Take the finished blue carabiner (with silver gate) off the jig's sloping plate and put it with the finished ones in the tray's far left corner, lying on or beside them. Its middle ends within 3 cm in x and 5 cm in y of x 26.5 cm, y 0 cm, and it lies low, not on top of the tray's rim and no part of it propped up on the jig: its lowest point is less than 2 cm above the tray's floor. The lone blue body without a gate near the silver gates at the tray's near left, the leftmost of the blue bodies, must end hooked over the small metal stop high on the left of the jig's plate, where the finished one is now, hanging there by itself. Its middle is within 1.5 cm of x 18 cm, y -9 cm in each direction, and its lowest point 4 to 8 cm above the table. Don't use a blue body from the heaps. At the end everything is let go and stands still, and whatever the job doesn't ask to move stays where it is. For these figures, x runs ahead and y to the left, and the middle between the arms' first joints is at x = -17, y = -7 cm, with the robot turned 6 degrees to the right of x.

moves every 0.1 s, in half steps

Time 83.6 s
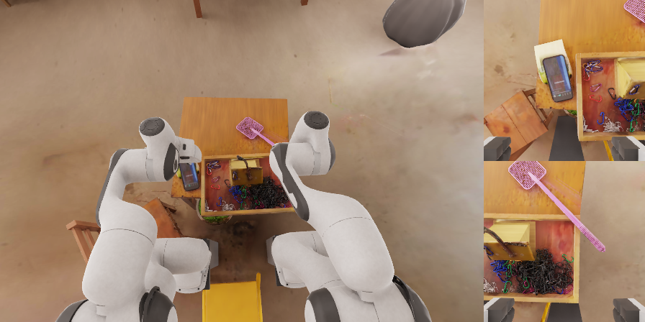C570 R549721337499600500600501507078e556633223 L435720332499600499600501503078e440633218

L510514512499500508460
L519528527499500514460
L535550538498500523470
L547568546498500531492
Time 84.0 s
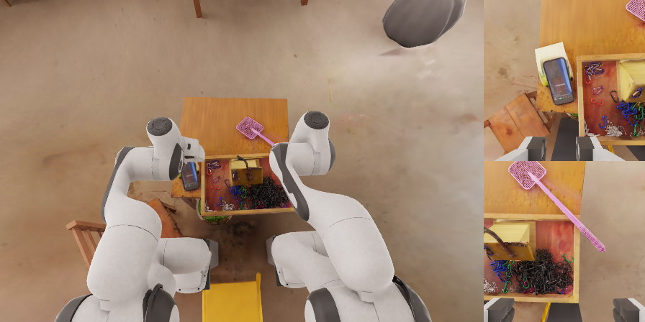C570 R549721337499600500600501507078e556633223 L438722334493600500600507502027e441632221

L552580549496498531508
L557584544499500529500
L558584540501500526500
L557580536504500524500
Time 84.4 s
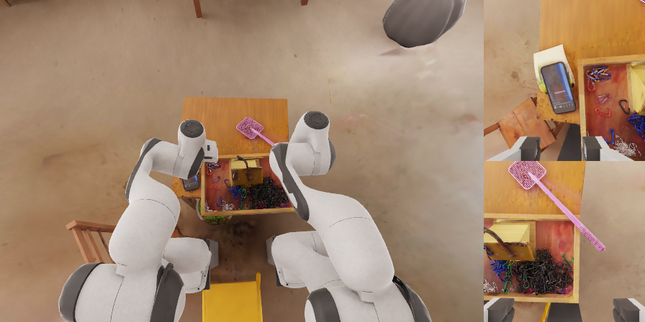C570 R549721337499600500600501507078e556633223 L447733339479598501598521501032e444629233

L560578528508500521500
L561578521513502516500
L560576515514502512500
L560578507518502507500
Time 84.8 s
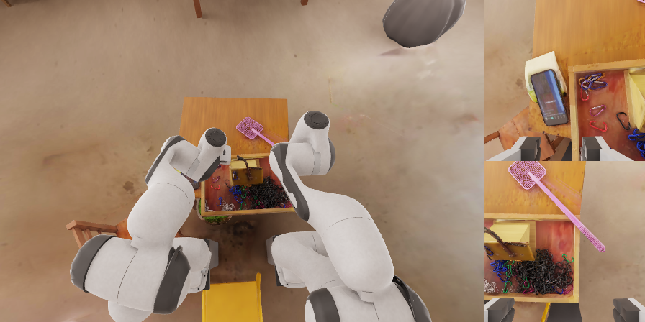C570 R549721337499600500600501507078e556633223 L457743342471595508596529502032e446628243

L561582499521504502500
L560582493524504498500
L563584486527504491500
L564582482530504486500
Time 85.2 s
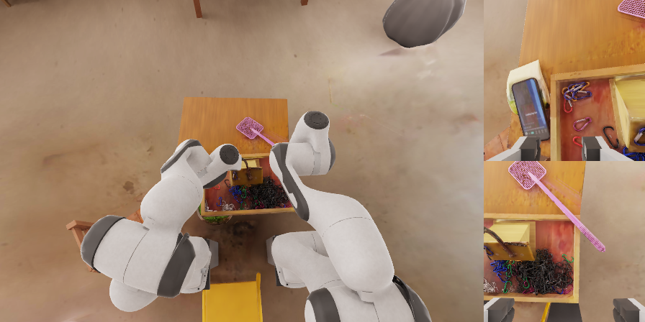C570 R549721337499600500600501507078e556633223 L466753342471593523596529503032e448628251

L554570482524504485500
L555570480525504481500
L558570481531504478500
L561572481536502473500
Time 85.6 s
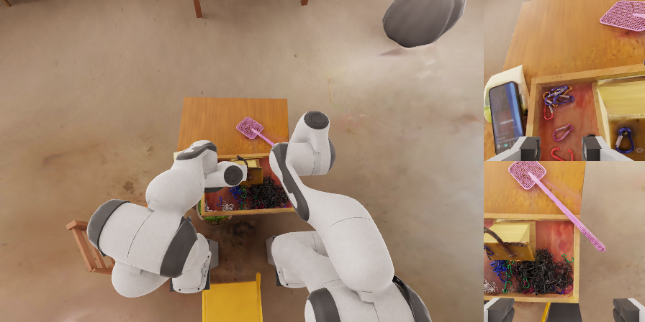C570 R549721337499600500600501507078e556633223 L472761339476590537597525503032e448628259

L570576481539502468500e475524620
L574578484542502464500e480528624
L573578487544502465500e486532621
L564566492537502469500e491530603
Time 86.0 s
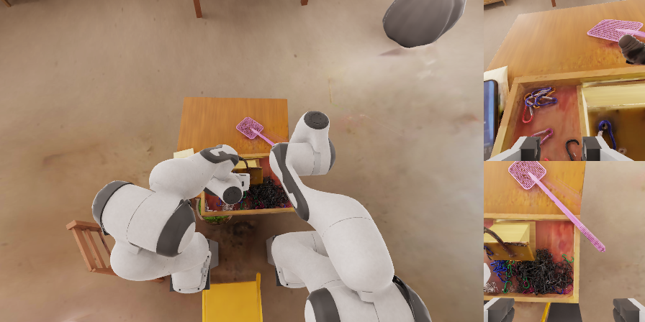C570 R549721337499600500600501507078e556633223 L478769336486582555599513506032e447630270

L564560492528502475500e493532597
L557554491517502481500
L544544494508500488500
L532536498504500491500
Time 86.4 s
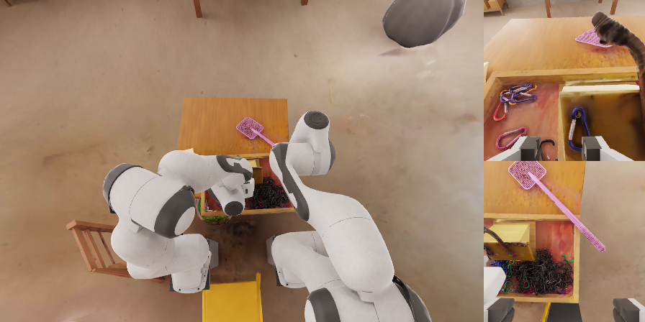C570 R549721337499600500600501507078e556633223 L484776334492577563600505506032e446634280

L524530500504500491500
L524528498505500493500
L524526496505500493500
L525526493505502493500
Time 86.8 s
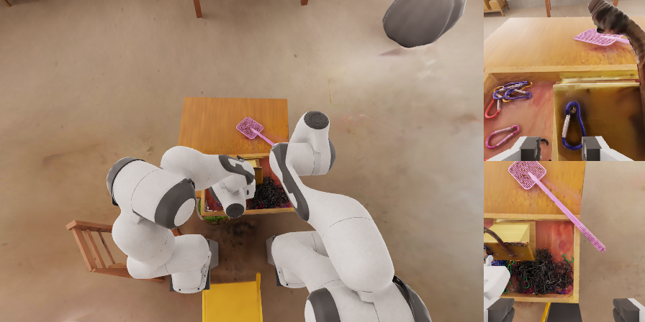C570 R549721337499600500600501507078e556633223 L486779334493576565600504506032e446636285

L523524494503502493500
L519520494503500493500
L516514497
L516510499
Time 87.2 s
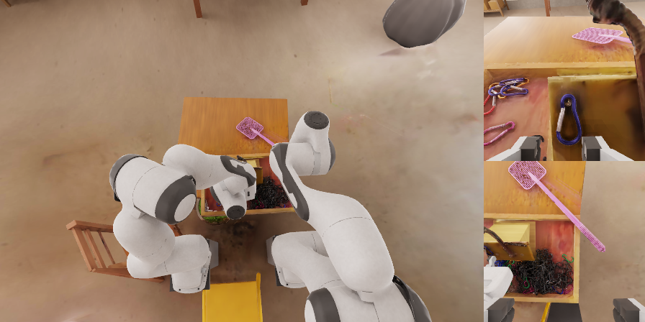C570 R549721337499600500600501507078e556633223 L487781334494576565600503507032e446637287

L514508499
L514508499
L512508498
L508508499
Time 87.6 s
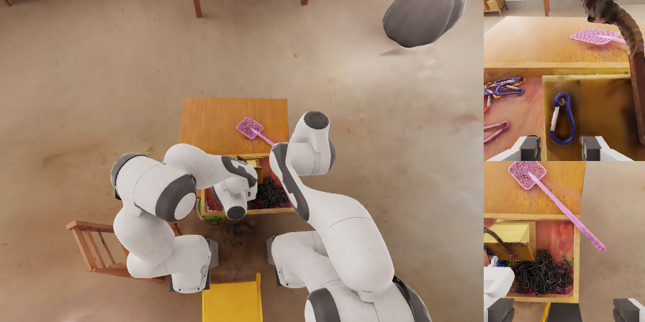C570 R549721337499600500600501507078e556633223 L488781334495575566600501506032e446638288

L504506499
hold
hold
hold
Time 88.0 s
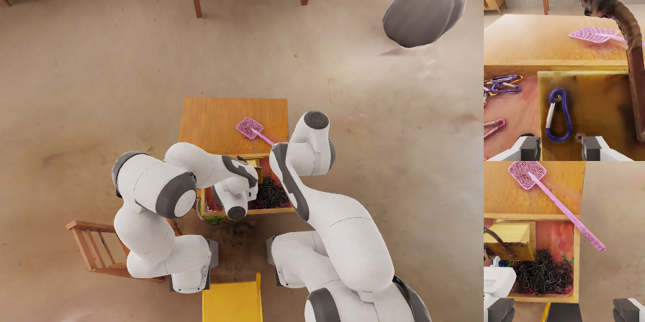C570 R549721337499600500600501507078e556633223 L489782333496575566600500506032e446638290

L496496501
L496496501
L496496501
L496496501
L496496501
L496496501
L496496501
L495498505
L494500509
L494502511
L492502514
L494504513
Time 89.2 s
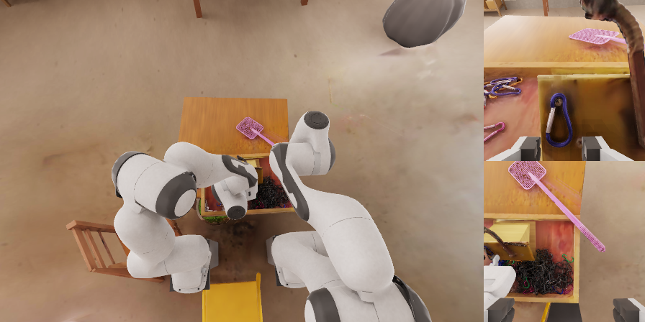C570 R549721337499600500600501507078e556633223 L489782334496575566600500506032e446638290

L494506511
L496508509
L495510507
L497510505
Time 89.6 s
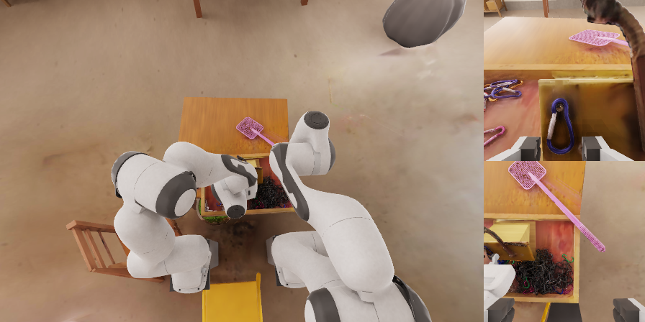C570 R549721337499600500600501507078e556633223 L488782335496575567600500506032e445639290

L497510505
L498510502
L498510502
L498510502
L498508502
L500508502
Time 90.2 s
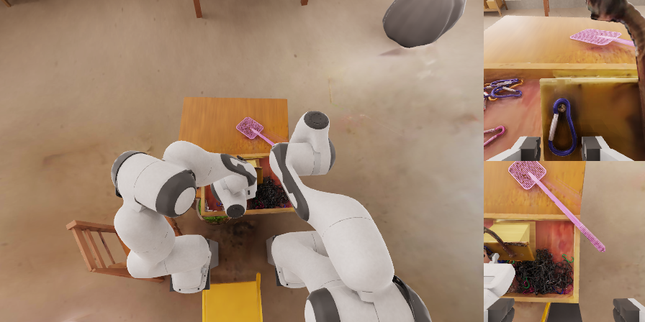C570 R549721337499600500600501507078e556633223 L488782336496575566600500507032e445639291

L500504500
hold
hold
hold
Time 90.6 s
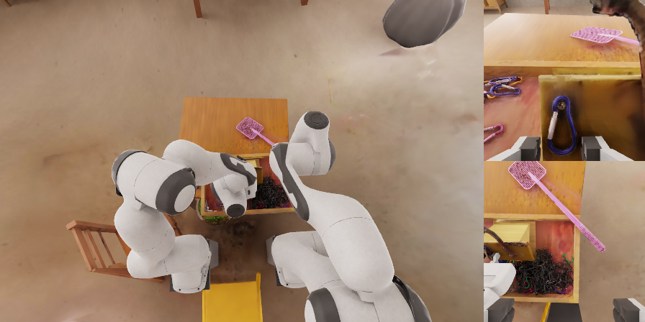C570 R549721337499600500600501507078e556633223 L488783336496575565600500507032e445640292

hold
L501498504
L501500506500502502500
L501500506
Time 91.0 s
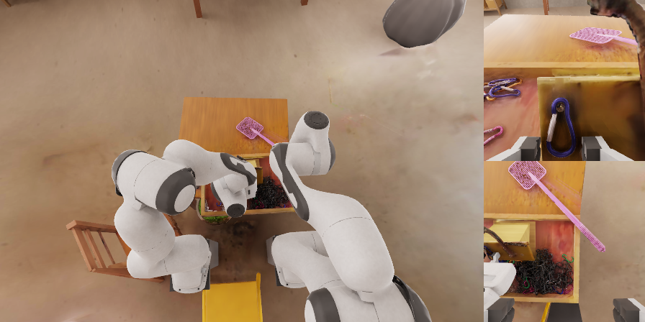C570 R549721337499600500600501507078e556633223 L488783336496575566600500506032e445640292

L501502504
L500502502498500500483
L500502500498500500483
L500502500498500500494
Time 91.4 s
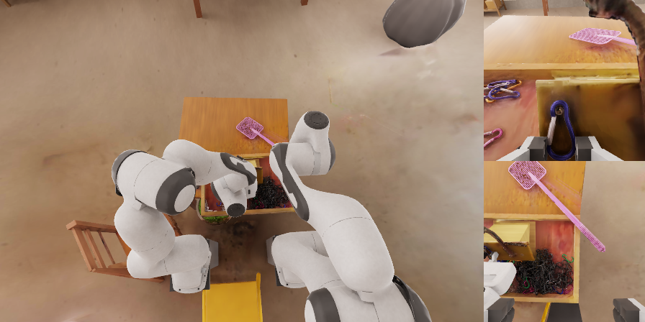C570 R549721337499600500600501507078e556633223 L488783337496575566600501505021e444640292

L500502500498500500494
L500502500498500500494
L501496492498500500504
L499488486
L494480481493490493500
L491472475486482488500
L484464470478474482500
L476458468474468478500
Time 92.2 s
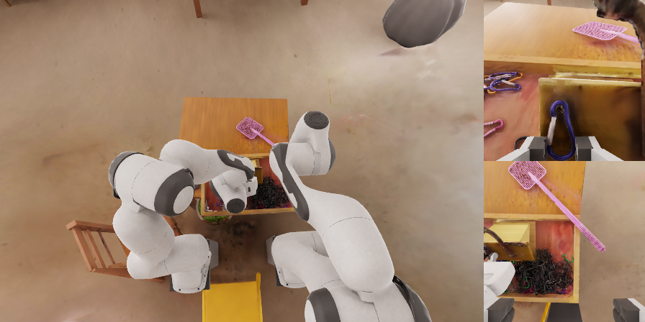C570 R549721337499600500600501507078e556633223 L488782335496581558599496512021e443638290

L462452472473464476500
L455448478475462476500
L446448485475462476500
L441450488475462476500
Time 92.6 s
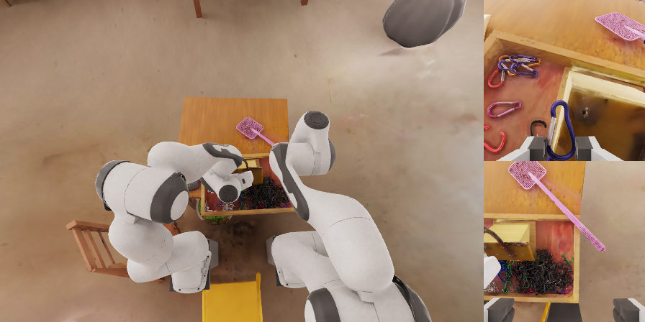C570 R549721337499600500600501507078e556633223 L484777334500590544594486530021e440635284

L436452495474462478500
L435456500472464479500
L433462510470464481500
L432468517470466481500
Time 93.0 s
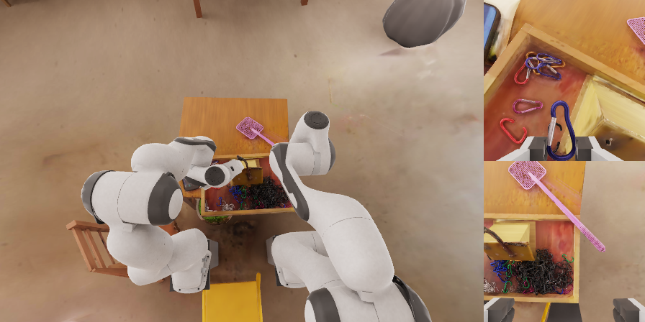C570 R549721337499600500600501507078e556633223 L475773337504596529586482549021e437633280

L433478524468464483500
L431486533467462486500e481486463
L433506545462458491500
L431524555456454494500e439520532
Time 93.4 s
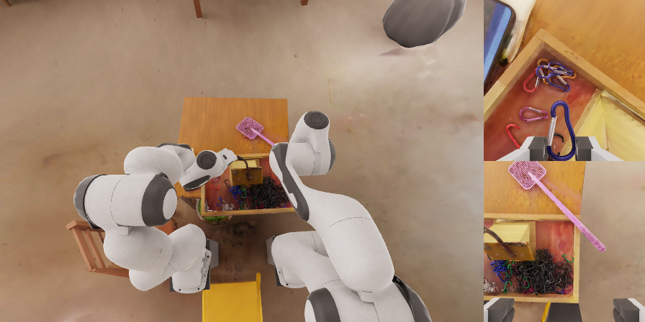C570 R549721337499600500600501507078e556633223 L470771342506598520579483560021e434633279

L447554554452452495500e432542572
L482572548456460492500
L516568532466470492500
L534570520476482492500
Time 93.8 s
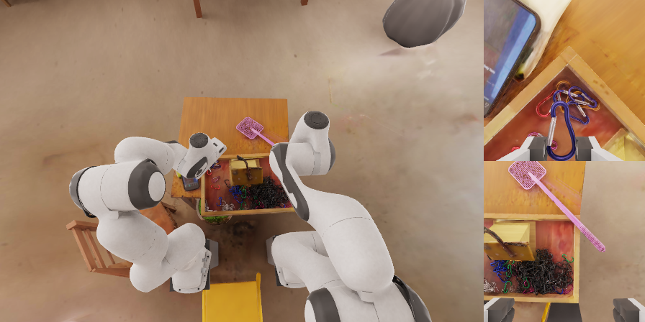C570 R549721337499600500600501507078e556633223 L460779351505600500565497576021e425639289

L537560512487486496500
L530548509494490501500
L524536510499492504500
L520524511501494504500
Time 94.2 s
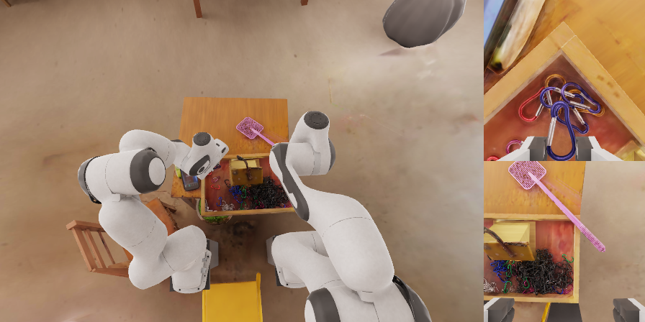C570 R549721337499600500600501507078e556633223 L463787352507600495562500578021e422646298

L518518511503494504500
L516514509502494502500
L518514509502494502500
L518514507
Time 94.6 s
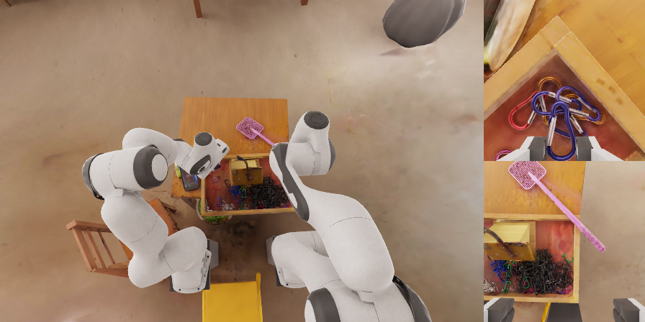C570 R549721337499600500600501507078e556633223 L463791353506600494562501578021e422648301

L520514509504496501500
L520508507504496501500
L519502505504494501500
L517496503502494502500
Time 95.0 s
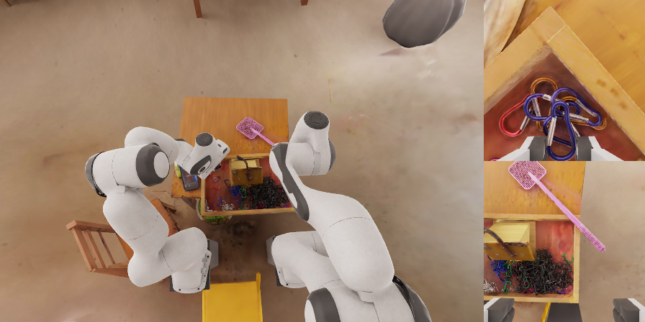C570 R549721337499600500600501507078e556633223 L464793354506600494563501578021e423650303

L515494503504494501500
L515492503504494501500
L515492503504494501500
L513492502
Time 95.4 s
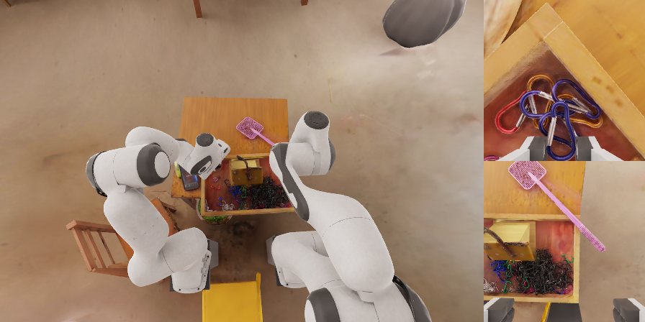C570 R549721337499600500600501507078e556633223 L465793354506600495561500579021e423650304

L508494501
L502494500
L496494501
L494494499
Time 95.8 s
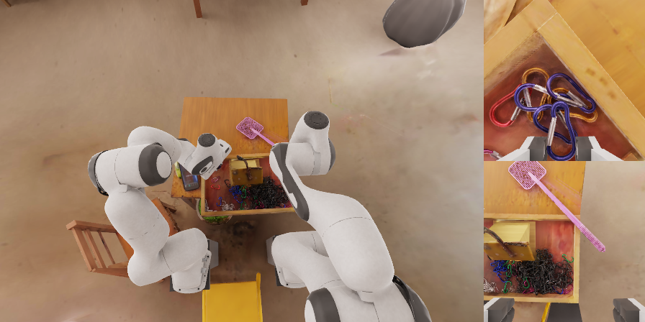C570 R549721337499600500600501507078e556633223 L466793354506600496560500580021e424650304

L494494499
L496494499
L498494498
L499496496
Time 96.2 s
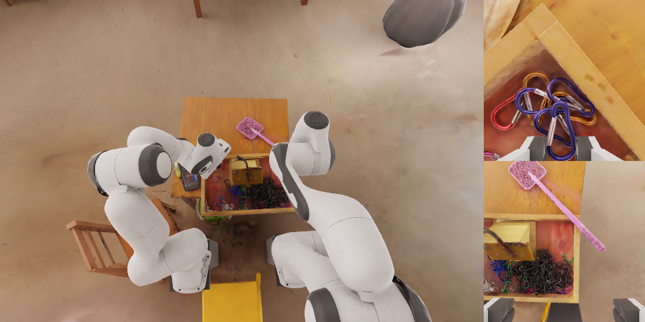C570 R549721337499600500600501507078e556633223 L466792355506600496560499580021e424650303

L499498494
L501500494
L501500494
L501500494
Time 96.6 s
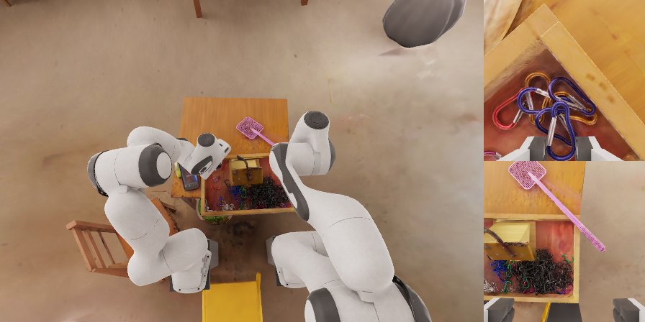C570 R549721337499600500600501507078e556633223 L466792354506600496560499580021e424650303

hold
hold
hold
hold
hold
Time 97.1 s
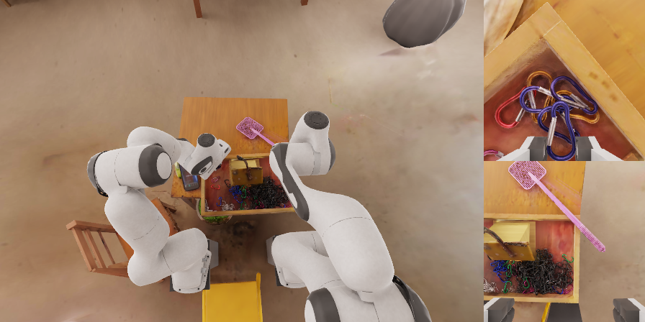C570 R549721337499600500600501507078e556633223 L465792354506600496561500580021e424649303

L502500502500500500514
L502500502500500500512
L502500502500500500508
hold
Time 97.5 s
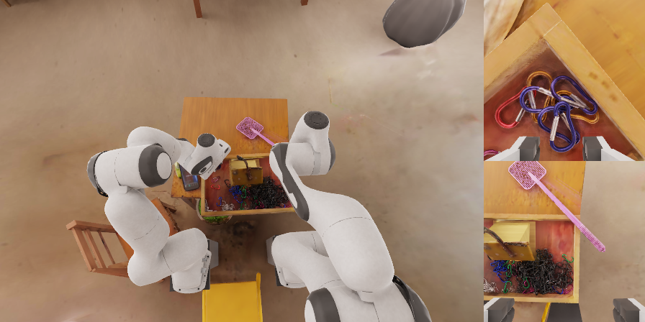C570 R549721337499600500600501507078e556633223 L465792354506600496561500580032e424649303

hold
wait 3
L497484496
L495468493
L488448468499512492500
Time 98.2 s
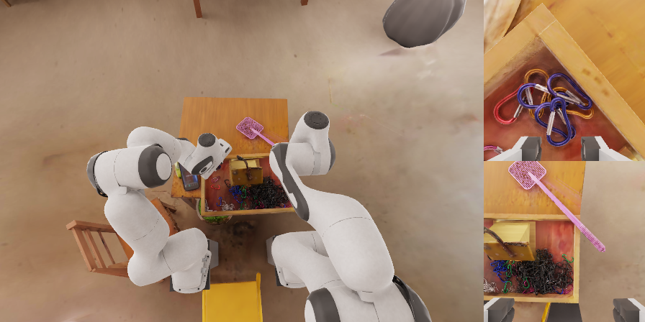C570 R549721337499600500600501507078e556633223 L467790354506600497561498579030e424648301

L479432441497522486500
L470438414497536484500
L461452397499544484500
L464472395500550488500
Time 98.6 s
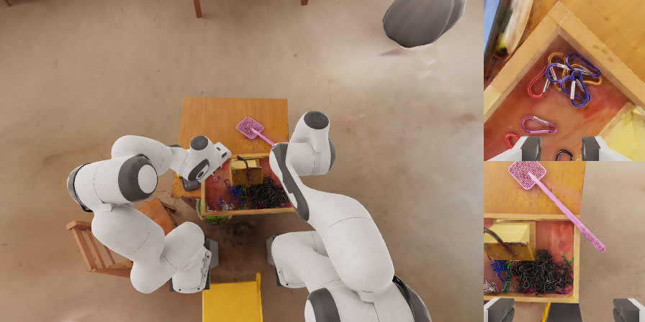C570 R549721337499600500600501507078e556633223 L465782344513599495574494567030e419642291

L475484399500552490500
L485492409502554491500
L493496416503554493500
L494500424504556497500
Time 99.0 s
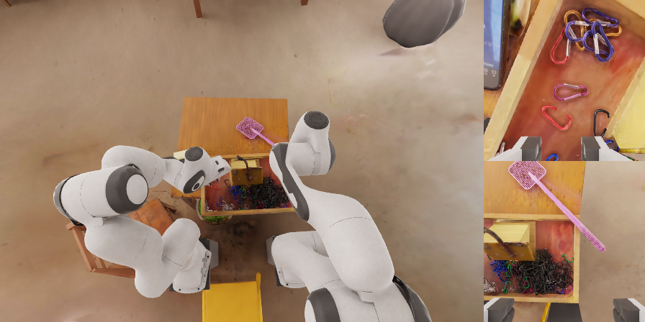C570 R549721337499600500600501507078e556633223 L463781329514598490589492545030e416639284

L493504430504556499500
L494508436505556503500
L495512442503558504500
L498514445503558506500
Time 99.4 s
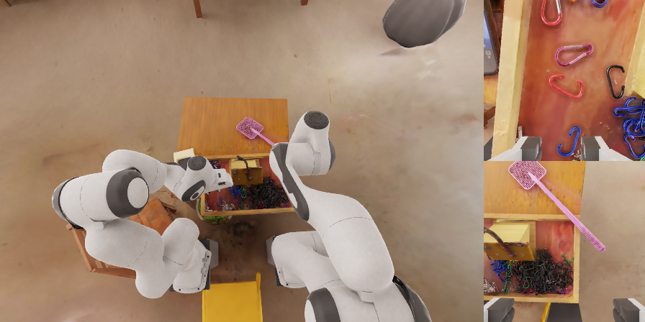C570 R549721337499600500600501507078e556633223 L463783318510599486598493519030e417637282

L501518449501558508500
L506524454499558508500
L507526462499556508500
L504522477499542506500
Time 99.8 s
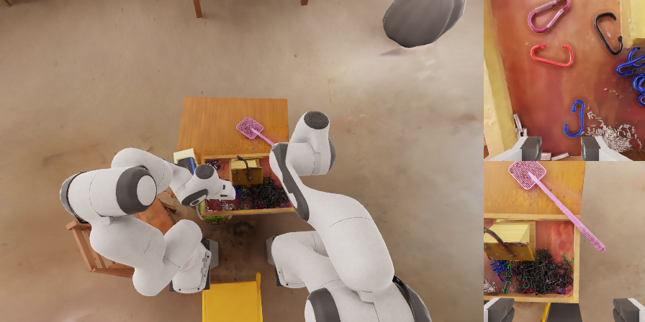C570 R549721337499600500600501507078e556633223 L465786310502599484600497492030e421638285

L506522487499530506500
L505522493499522504500
L508522499498516502500
L513522502498510500500
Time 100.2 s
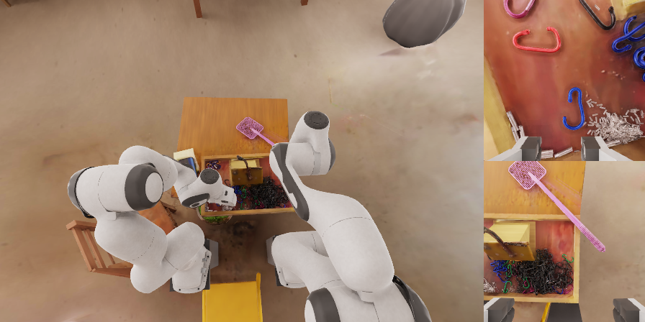C570 R549721337499600500600501507078e556633223 L465788307497599485598500481030e424638287

L515524503496508501500
L516526501496508499500
L518526501496506499500
L518526501494506499500
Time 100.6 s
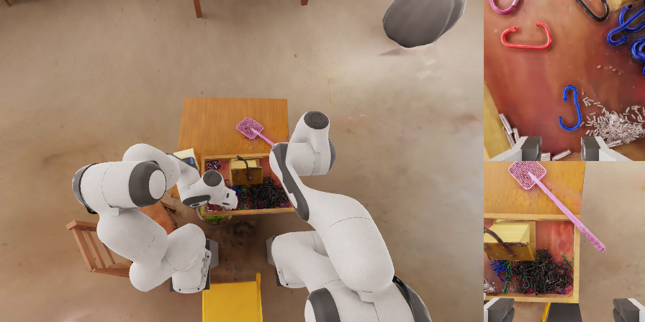C570 R549721337499600500600501507078e556633223 L466790306495599485597501476030e425639290

L517524503493504497500
L513520506495502497500
L510516508
L508514509
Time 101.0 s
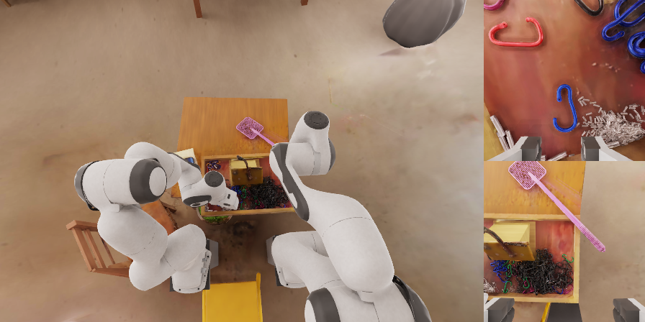C570 R549721337499600500600501507078e556633223 L467791305495599485597501475030e425641292

L508512509
L507512507
L507512507
L507510503
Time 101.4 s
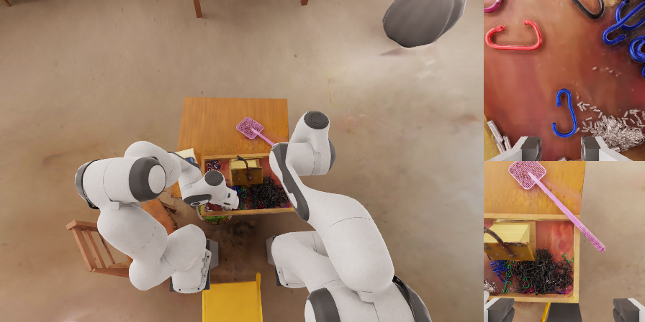C570 R549721337499600500600501507078e556633223 L467792306496599484597500475030e424642293

L504508501
hold
hold
L498496500
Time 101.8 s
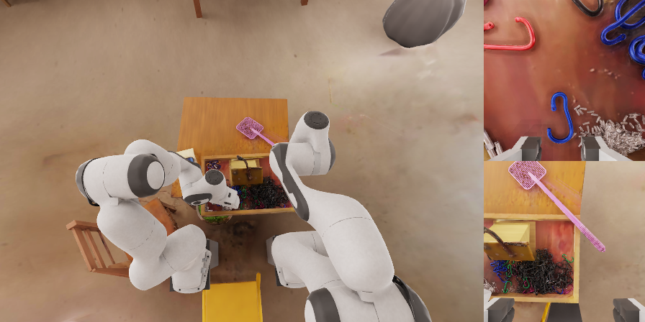C570 R549721337499600500600501507078e556633223 L468793306497598482597499475030e422644295

L498496500
L498494500
L498494500
L496494501
L496494501
L496494501
L496494501
L501496518508496501493
L505498530512494500493
L508500535514494497500
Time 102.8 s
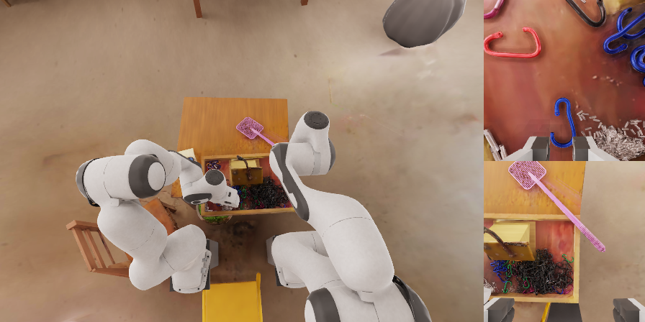C570 R549721337499600500600501507078e556633223 L468793308496599486597501477020e423643295

L509504537511494496506
L508506533511494496500
L507508529509494494500
L506510523507494495500
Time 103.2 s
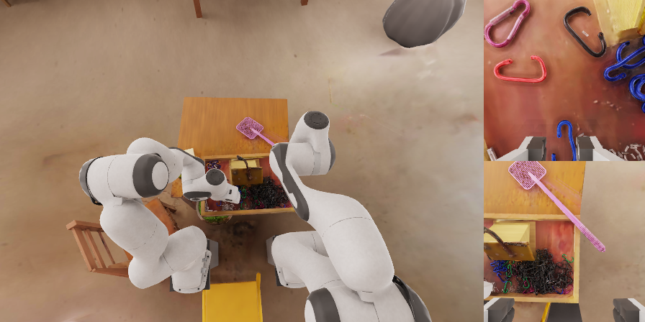C570 R549721337499600500600501507078e556633223 L469793313496600492598502479023e425643296

L507510517503496495500
L506512513503496493500
L508514513503496493500
L508516509501496494500
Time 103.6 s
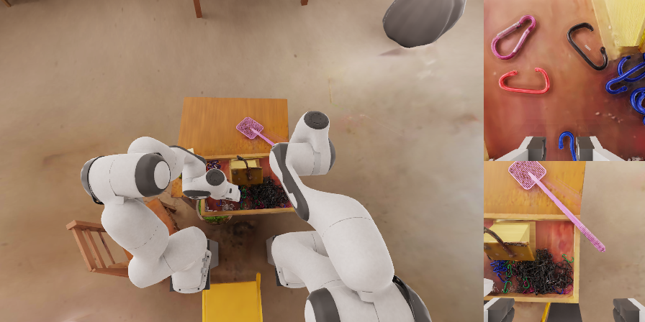C570 R549721337499600500600501507078e556633223 L469793315496600496598503481023e426644296

L507518505499498494500
L509520502497498492500
L508520499495498493500
L508520499495498493500
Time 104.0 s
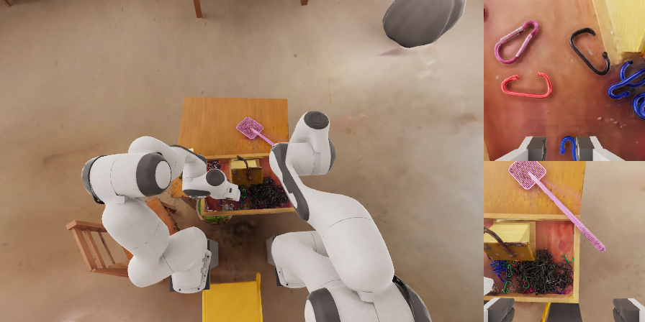C570 R549721337499600500600501507078e556633223 L469793316496600497598503481023e426644297

L509520496495498493500
L510518498495498493500
L510518498495498493500
L508516499495498493500
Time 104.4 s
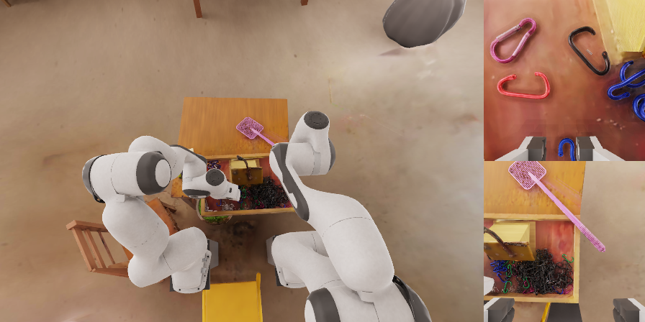C570 R549721337499600500600501507078e556633223 L469794316498600496598502482023e426645298

L506514497495500495500
L504508497
hold
hold
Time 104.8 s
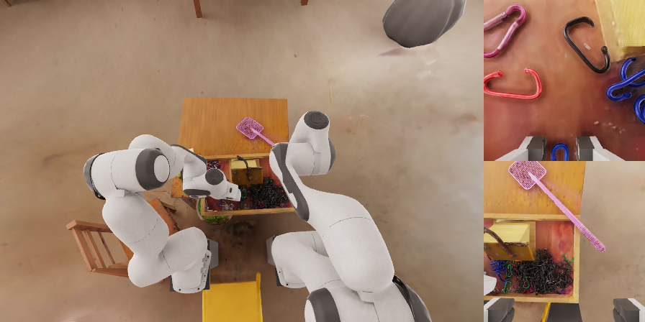C570 R549721337499600500600501507078e556633223 L470796315500600494598499483023e424647301

L496494503
L496494503
L496494503
L496494501
L496494501
L496494501
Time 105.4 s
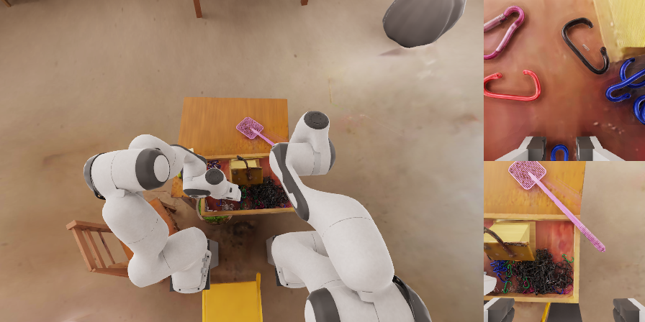C570 R549721337499600500600501507078e556633223 L470796315500600494598499482023e424647301

L496494501
L496494501
L498494500
L498496498
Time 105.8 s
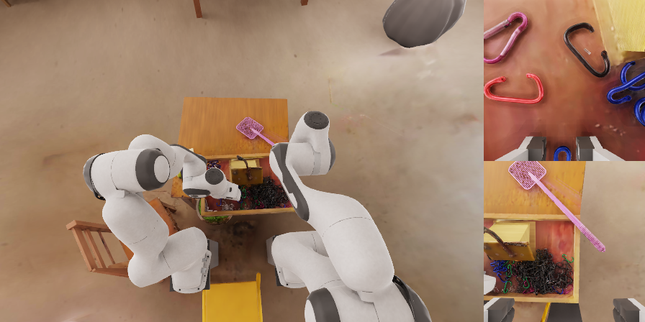C570 R549721337499600500600501507078e556633223 L470796316499600495598500481023e424647300

L499498496
L501498494
L501500494
L501500494
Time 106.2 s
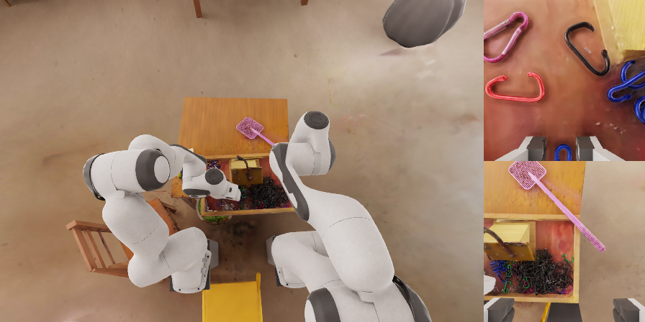C570 R549721337499600500600501507078e556633223 L470796316499600495598500481023e424647300

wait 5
L500502498
L501504496
L501508496
L501512496
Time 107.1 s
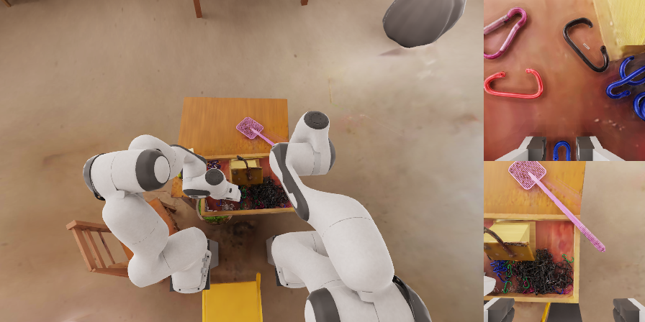C570 R549721337499600500600501507078e556633223 L470796315499600494598500481023e424647300

L501512496
L502512498
L502512498
L502512498
L502512498
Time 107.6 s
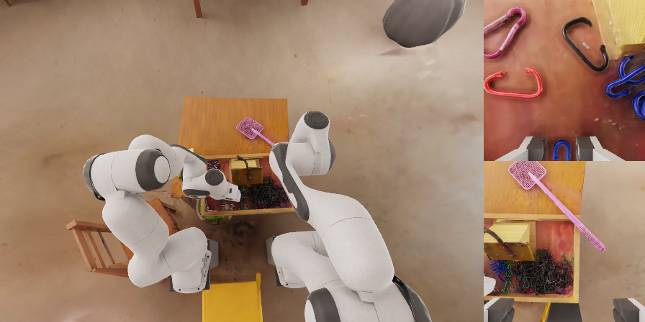C570 R549721337499600500600501507078e556633223 L470796315499600495598500481023e424647300

L502512498
L502512498
L502512500
L504510499
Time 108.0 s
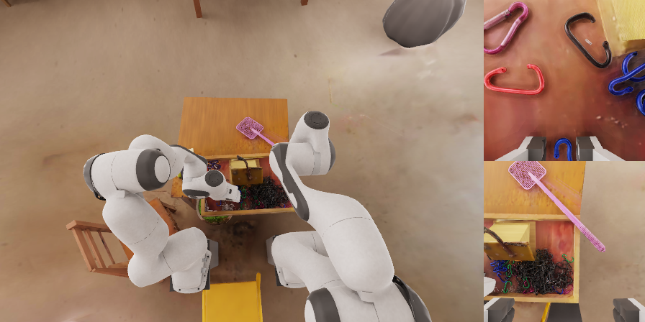C570 R549721337499600500600501507078e556633223 L469796314499600495598500481023e424647300

L505508503
L503506506
L503506506
L503506506
L503506506
L503506506
L503506506
L503506506
L503506506
L505508507
L508510509
L508510509
L508510509
L508510509
L508510509
L508510509
L508510509
L508510509
L508510509
L508510509
L508510509
L508510509
L508510509
L508510509
L505508505
L503504504
L503504504500500500484
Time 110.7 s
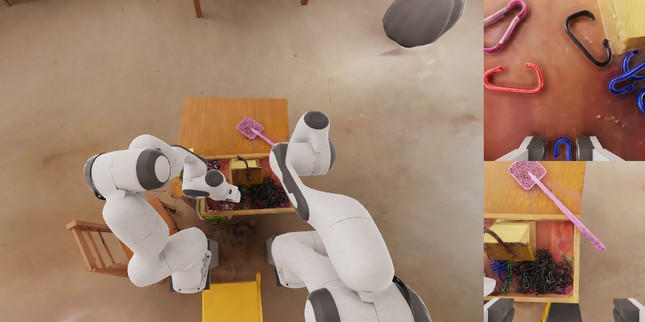C570 R549721337499600500600501507078e556633223 L470796314499600495598500481018e424647300

L503504504500500500484
L499506504
L498504502
L498504502
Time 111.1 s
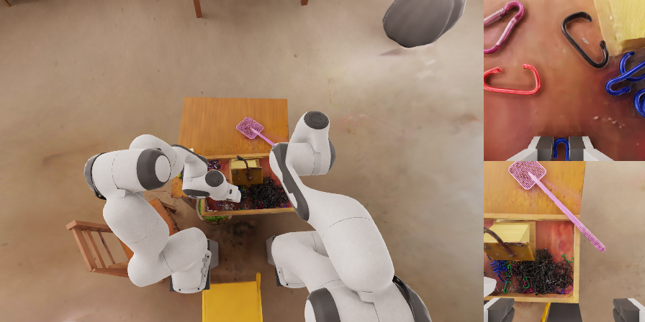C570 R549721337499600500600501507078e556633223 L470796314500600495598499481012e425647301

L498504502498500500504
L498504502
L498504502
L498504502
L498504502
L498504502
L498504502
L498504502
L498504502
L498504502
L498504502
L498504502
L498504502
L498494502
L499484504
L502460510504498501500
L505436515512496500500
L512408530526494499500
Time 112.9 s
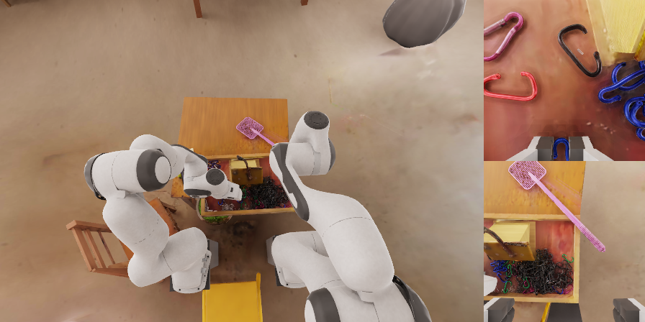C570 R549721337499600500600501507078e556633223 L472794316501600496599498484012e426645299

L513388538540490499500
L514386542549486501500
L513392540556484504500
L519408539556484504500
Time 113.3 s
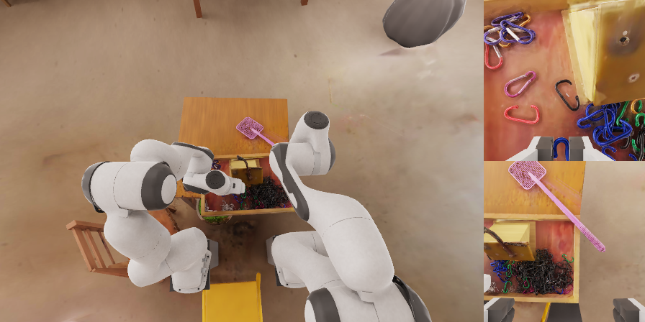C570 R549721337499600500600501507078e556633223 L476782324503598518600499491012e433637287

L530420541555484502500
L535432548555484500500
L536442552555484502500
L534454553555484502500
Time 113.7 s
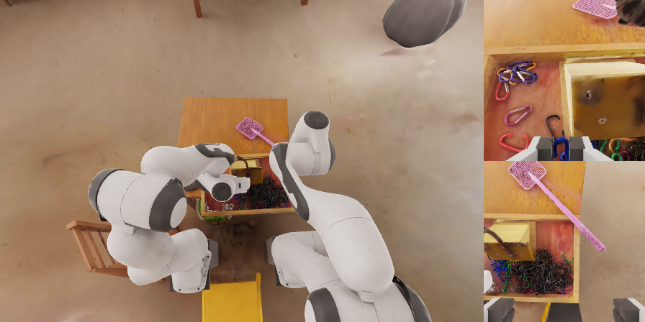C570 R549721337499600500600501507078e556633223 L482774332501590543600498501012e441633279

L531462545551486501500
L520470531539490501500
L511482524529494503500
L504490520519496505500
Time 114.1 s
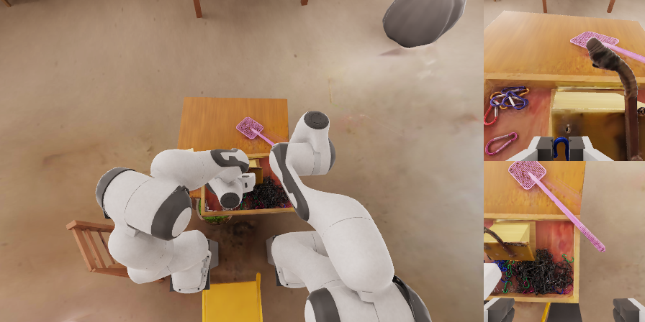C570 R549721337499600500600501507078e556633223 L486771337499581559600496506012e444633278

L501498518515498503500
L504502513511498502500
L506508511509500502500
L508510509506500501500
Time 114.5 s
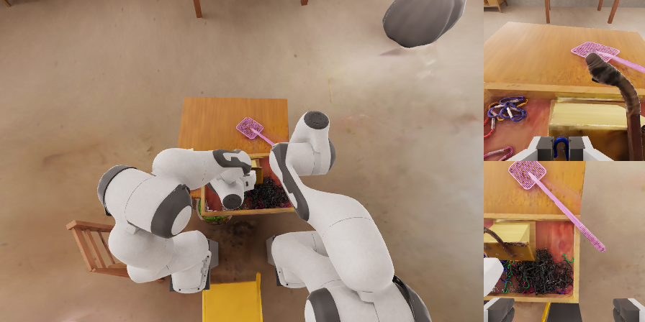C570 R549721337499600500600501507078e556633223 L487771341498576565600496508011e444633279

L510512508506500501500
L510510508506500501500
L507506503
L504504499
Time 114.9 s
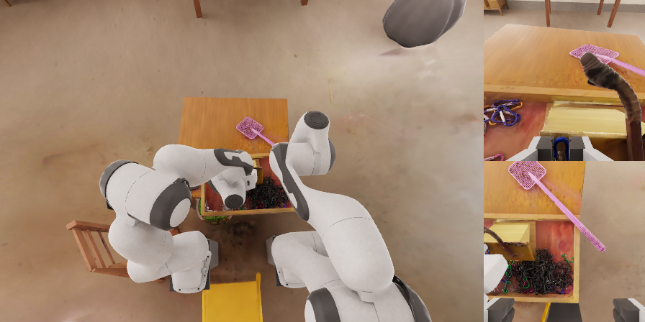C570 R549721337499600500600501507078e556633223 L488773343498575566600495509011e443635283

hold
L497498494
L497496494
L497496494
L495496495
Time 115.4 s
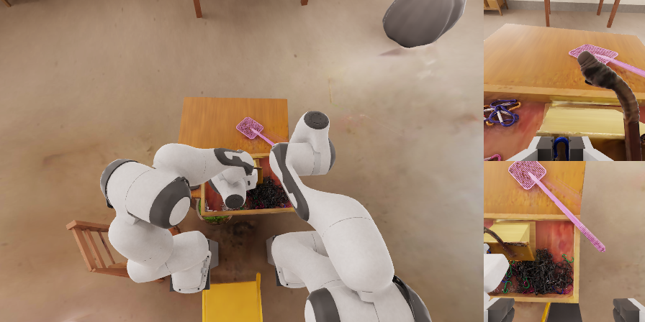C570 R549721337499600500600501507078e556633223 L489773343498574567600495508011e443635284

L495498495
L493498493
L491498494
L491498496
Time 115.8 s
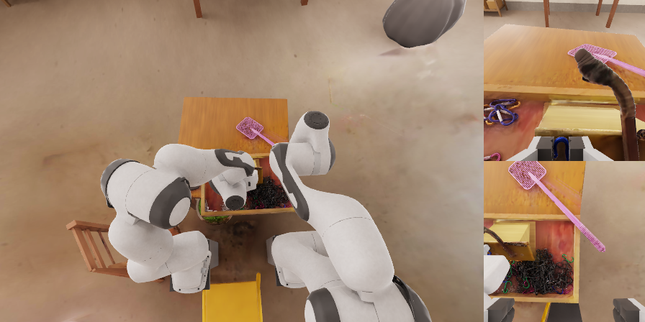C570 R549721337499600500600501507078e556633223 L489773342498574567600496508011e443635284

L492496499
L492496501
L494494501
L496494501
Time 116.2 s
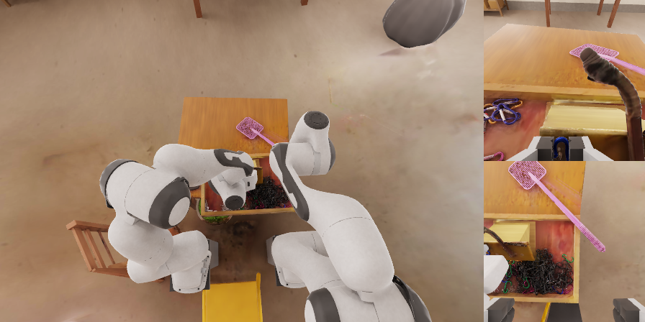C570 R549721337499600500600501507078e556633223 L488773342497574567600496509011e443635284

L498496500
L500496500
hold
hold
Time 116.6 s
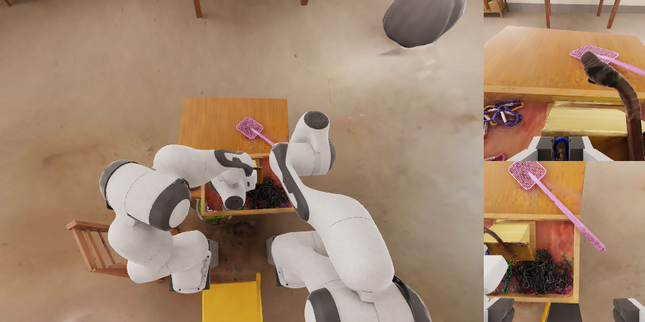C570 R549721337499600500600501507078e556633223 L488773343497574567600496508011e443635283

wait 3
L502506502
L503512506
L503514508
L504516509
L504518511
L503520514
L503520514
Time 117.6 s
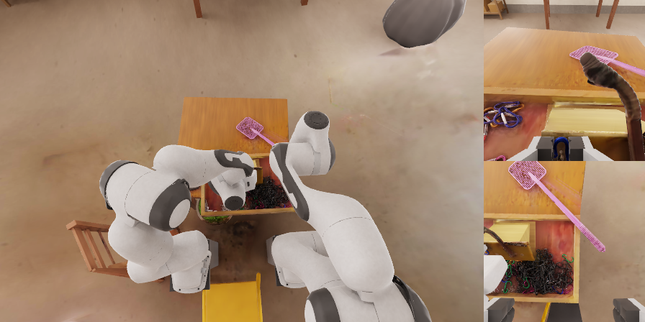C570 R549721337499600500600501507078e556633223 L488772343497573568600497507011e443635283

L502522512
L500522510
L500524510
L499526508
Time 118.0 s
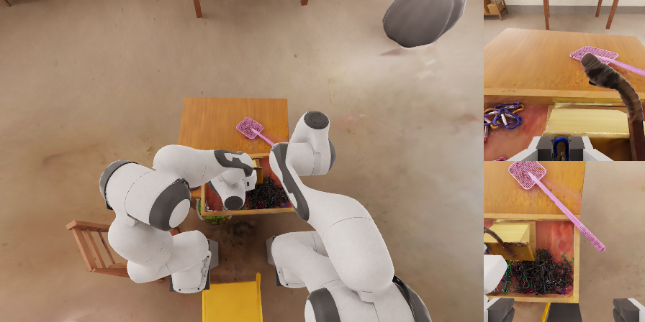C570 R549721337499600500600501507078e556633223 L487772343497573568600497507011e443635283

L499526506
L501528504
L500528502
L502530500
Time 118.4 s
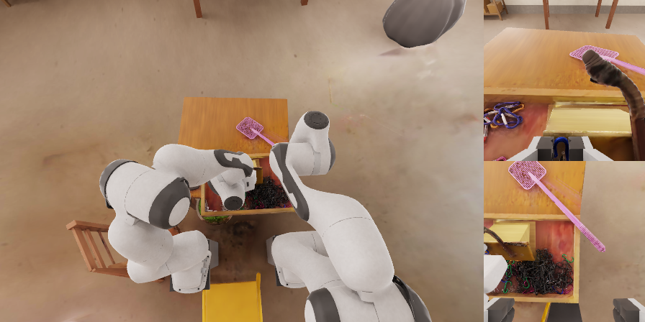C570 R549721337499600500600501507078e556633223 L487773343497573568600498507011e442635284

L502530498
L503530495
L505528495
L506526497
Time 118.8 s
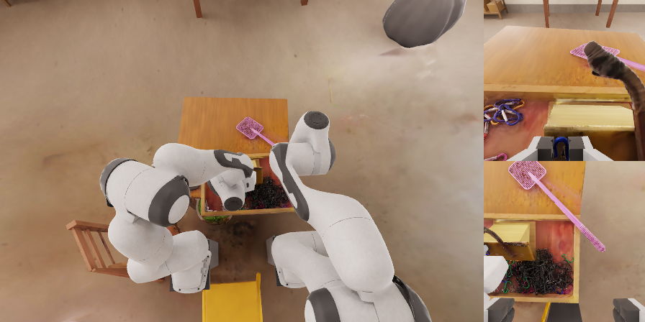C570 R549721337499600500600501507078e556633223 L487774342497574568600498507011e442636285

L506522497
L506522499
L506520499
L506520501
L506520501
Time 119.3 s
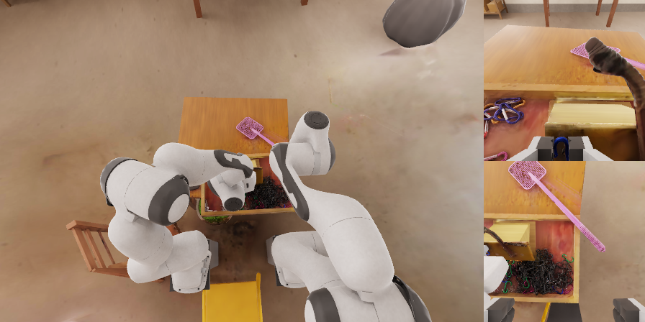C570 R549721337499600500600501507078e556633223 L487775342497574568600498507011e442636286

L508518499
L508514501
L507508503
L503504508
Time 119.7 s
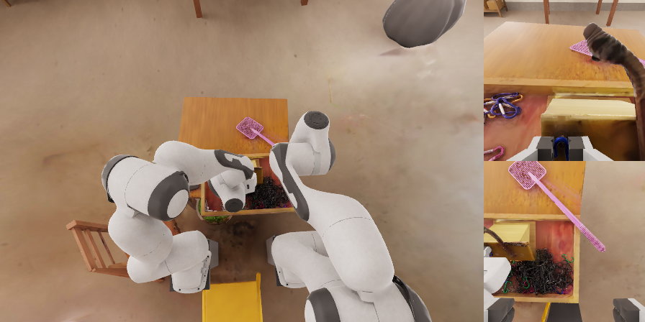C570 R549721337499600500600501507078e556633223 L488777341497574567600497507011e441637288

L501502508
L501500506
hold
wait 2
L500498502500500500514
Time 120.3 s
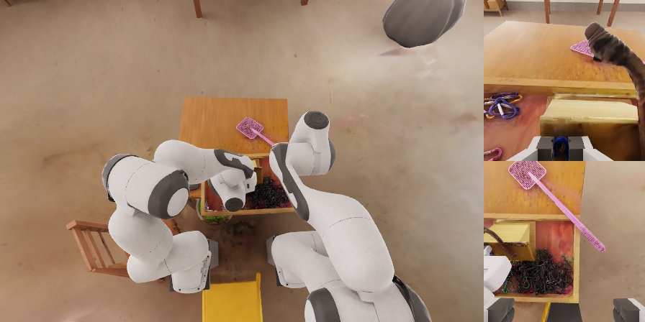C570 R549721337499600500600501507078e556633223 L488777342497574567600497508011e441638289

L500498502500500500513
L500498502500500500509
hold
hold
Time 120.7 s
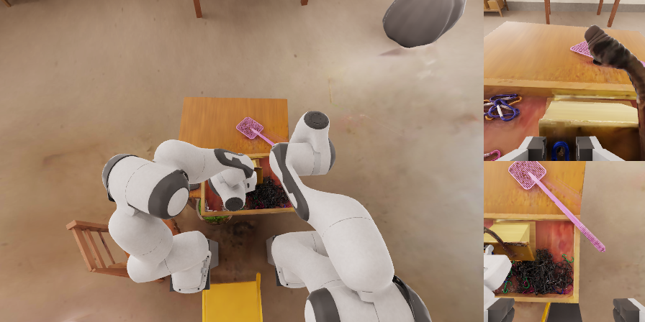C570 R549721337499600500600501507078e556633223 L488777342497574567600496508023e441638289

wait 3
L499488486
L500478476
L489446461
L474414450
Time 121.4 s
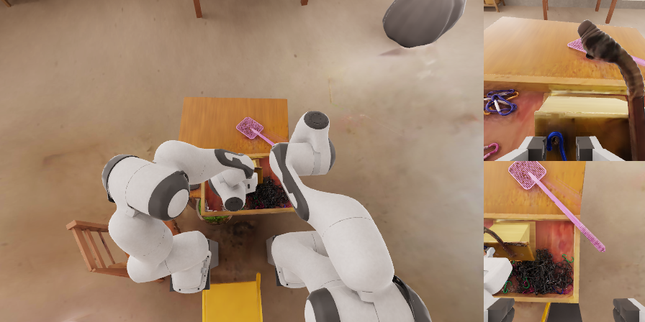C570 R549721337499600500600501507078e556633223 L489776340500576565600495507023e442636286

L468416457505496503500
L462430470509496506500
L465454478510494508500
L472476483507494507500
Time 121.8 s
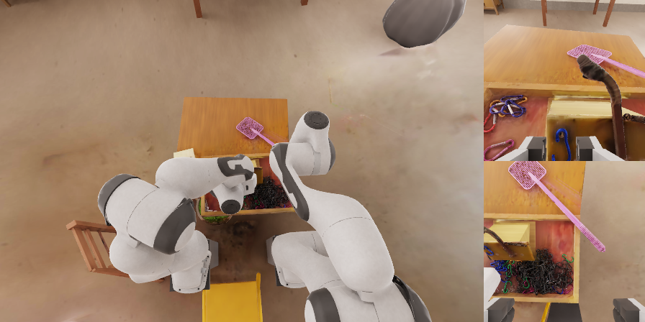C570 R549721337499600500600501507078e556633223 L487768337500575566600495506023e447631271

L479490486503494506500
L483494487501494504500
L486494490
L489492496
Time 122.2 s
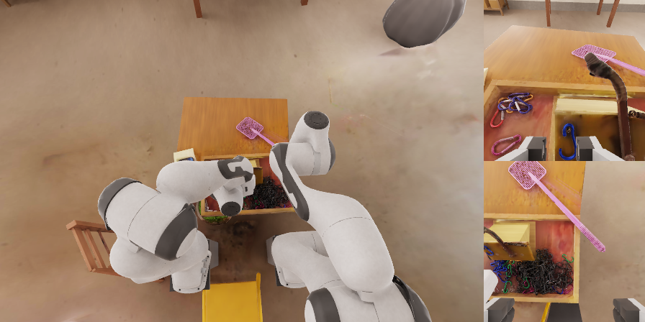C570 R549721337499600500600501507078e556633223 L486767335498575566600496508023e448630269

L494492499
L498494500
hold
hold
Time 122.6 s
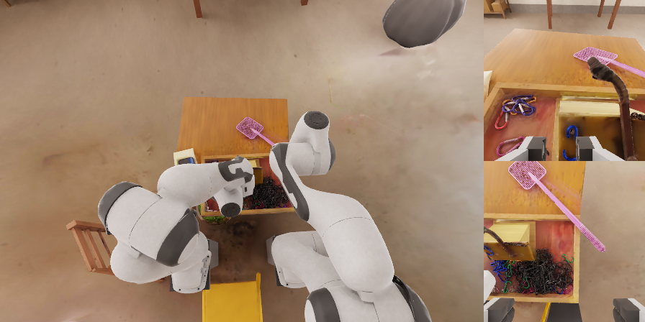C570 R549721337499600500600501507078e556633223 L485766335497574567600497509023e449630266

hold
hold
hold
hold
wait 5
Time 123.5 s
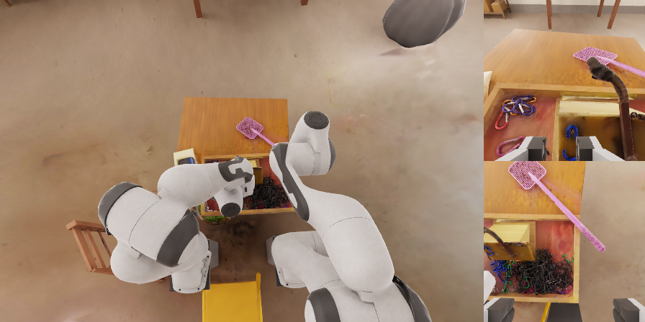C570 R549721337499600500600501507078e556633223 L485766335497574567600497508023e449630266

hold
hold
hold
hold
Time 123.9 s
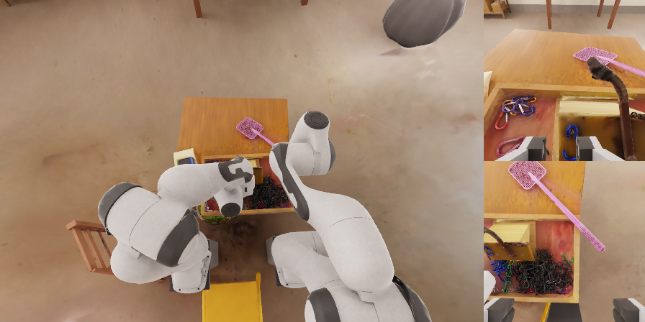C570 R549721337499600500600501507078e556633223 L485766335497574567600497508023e449630266

done
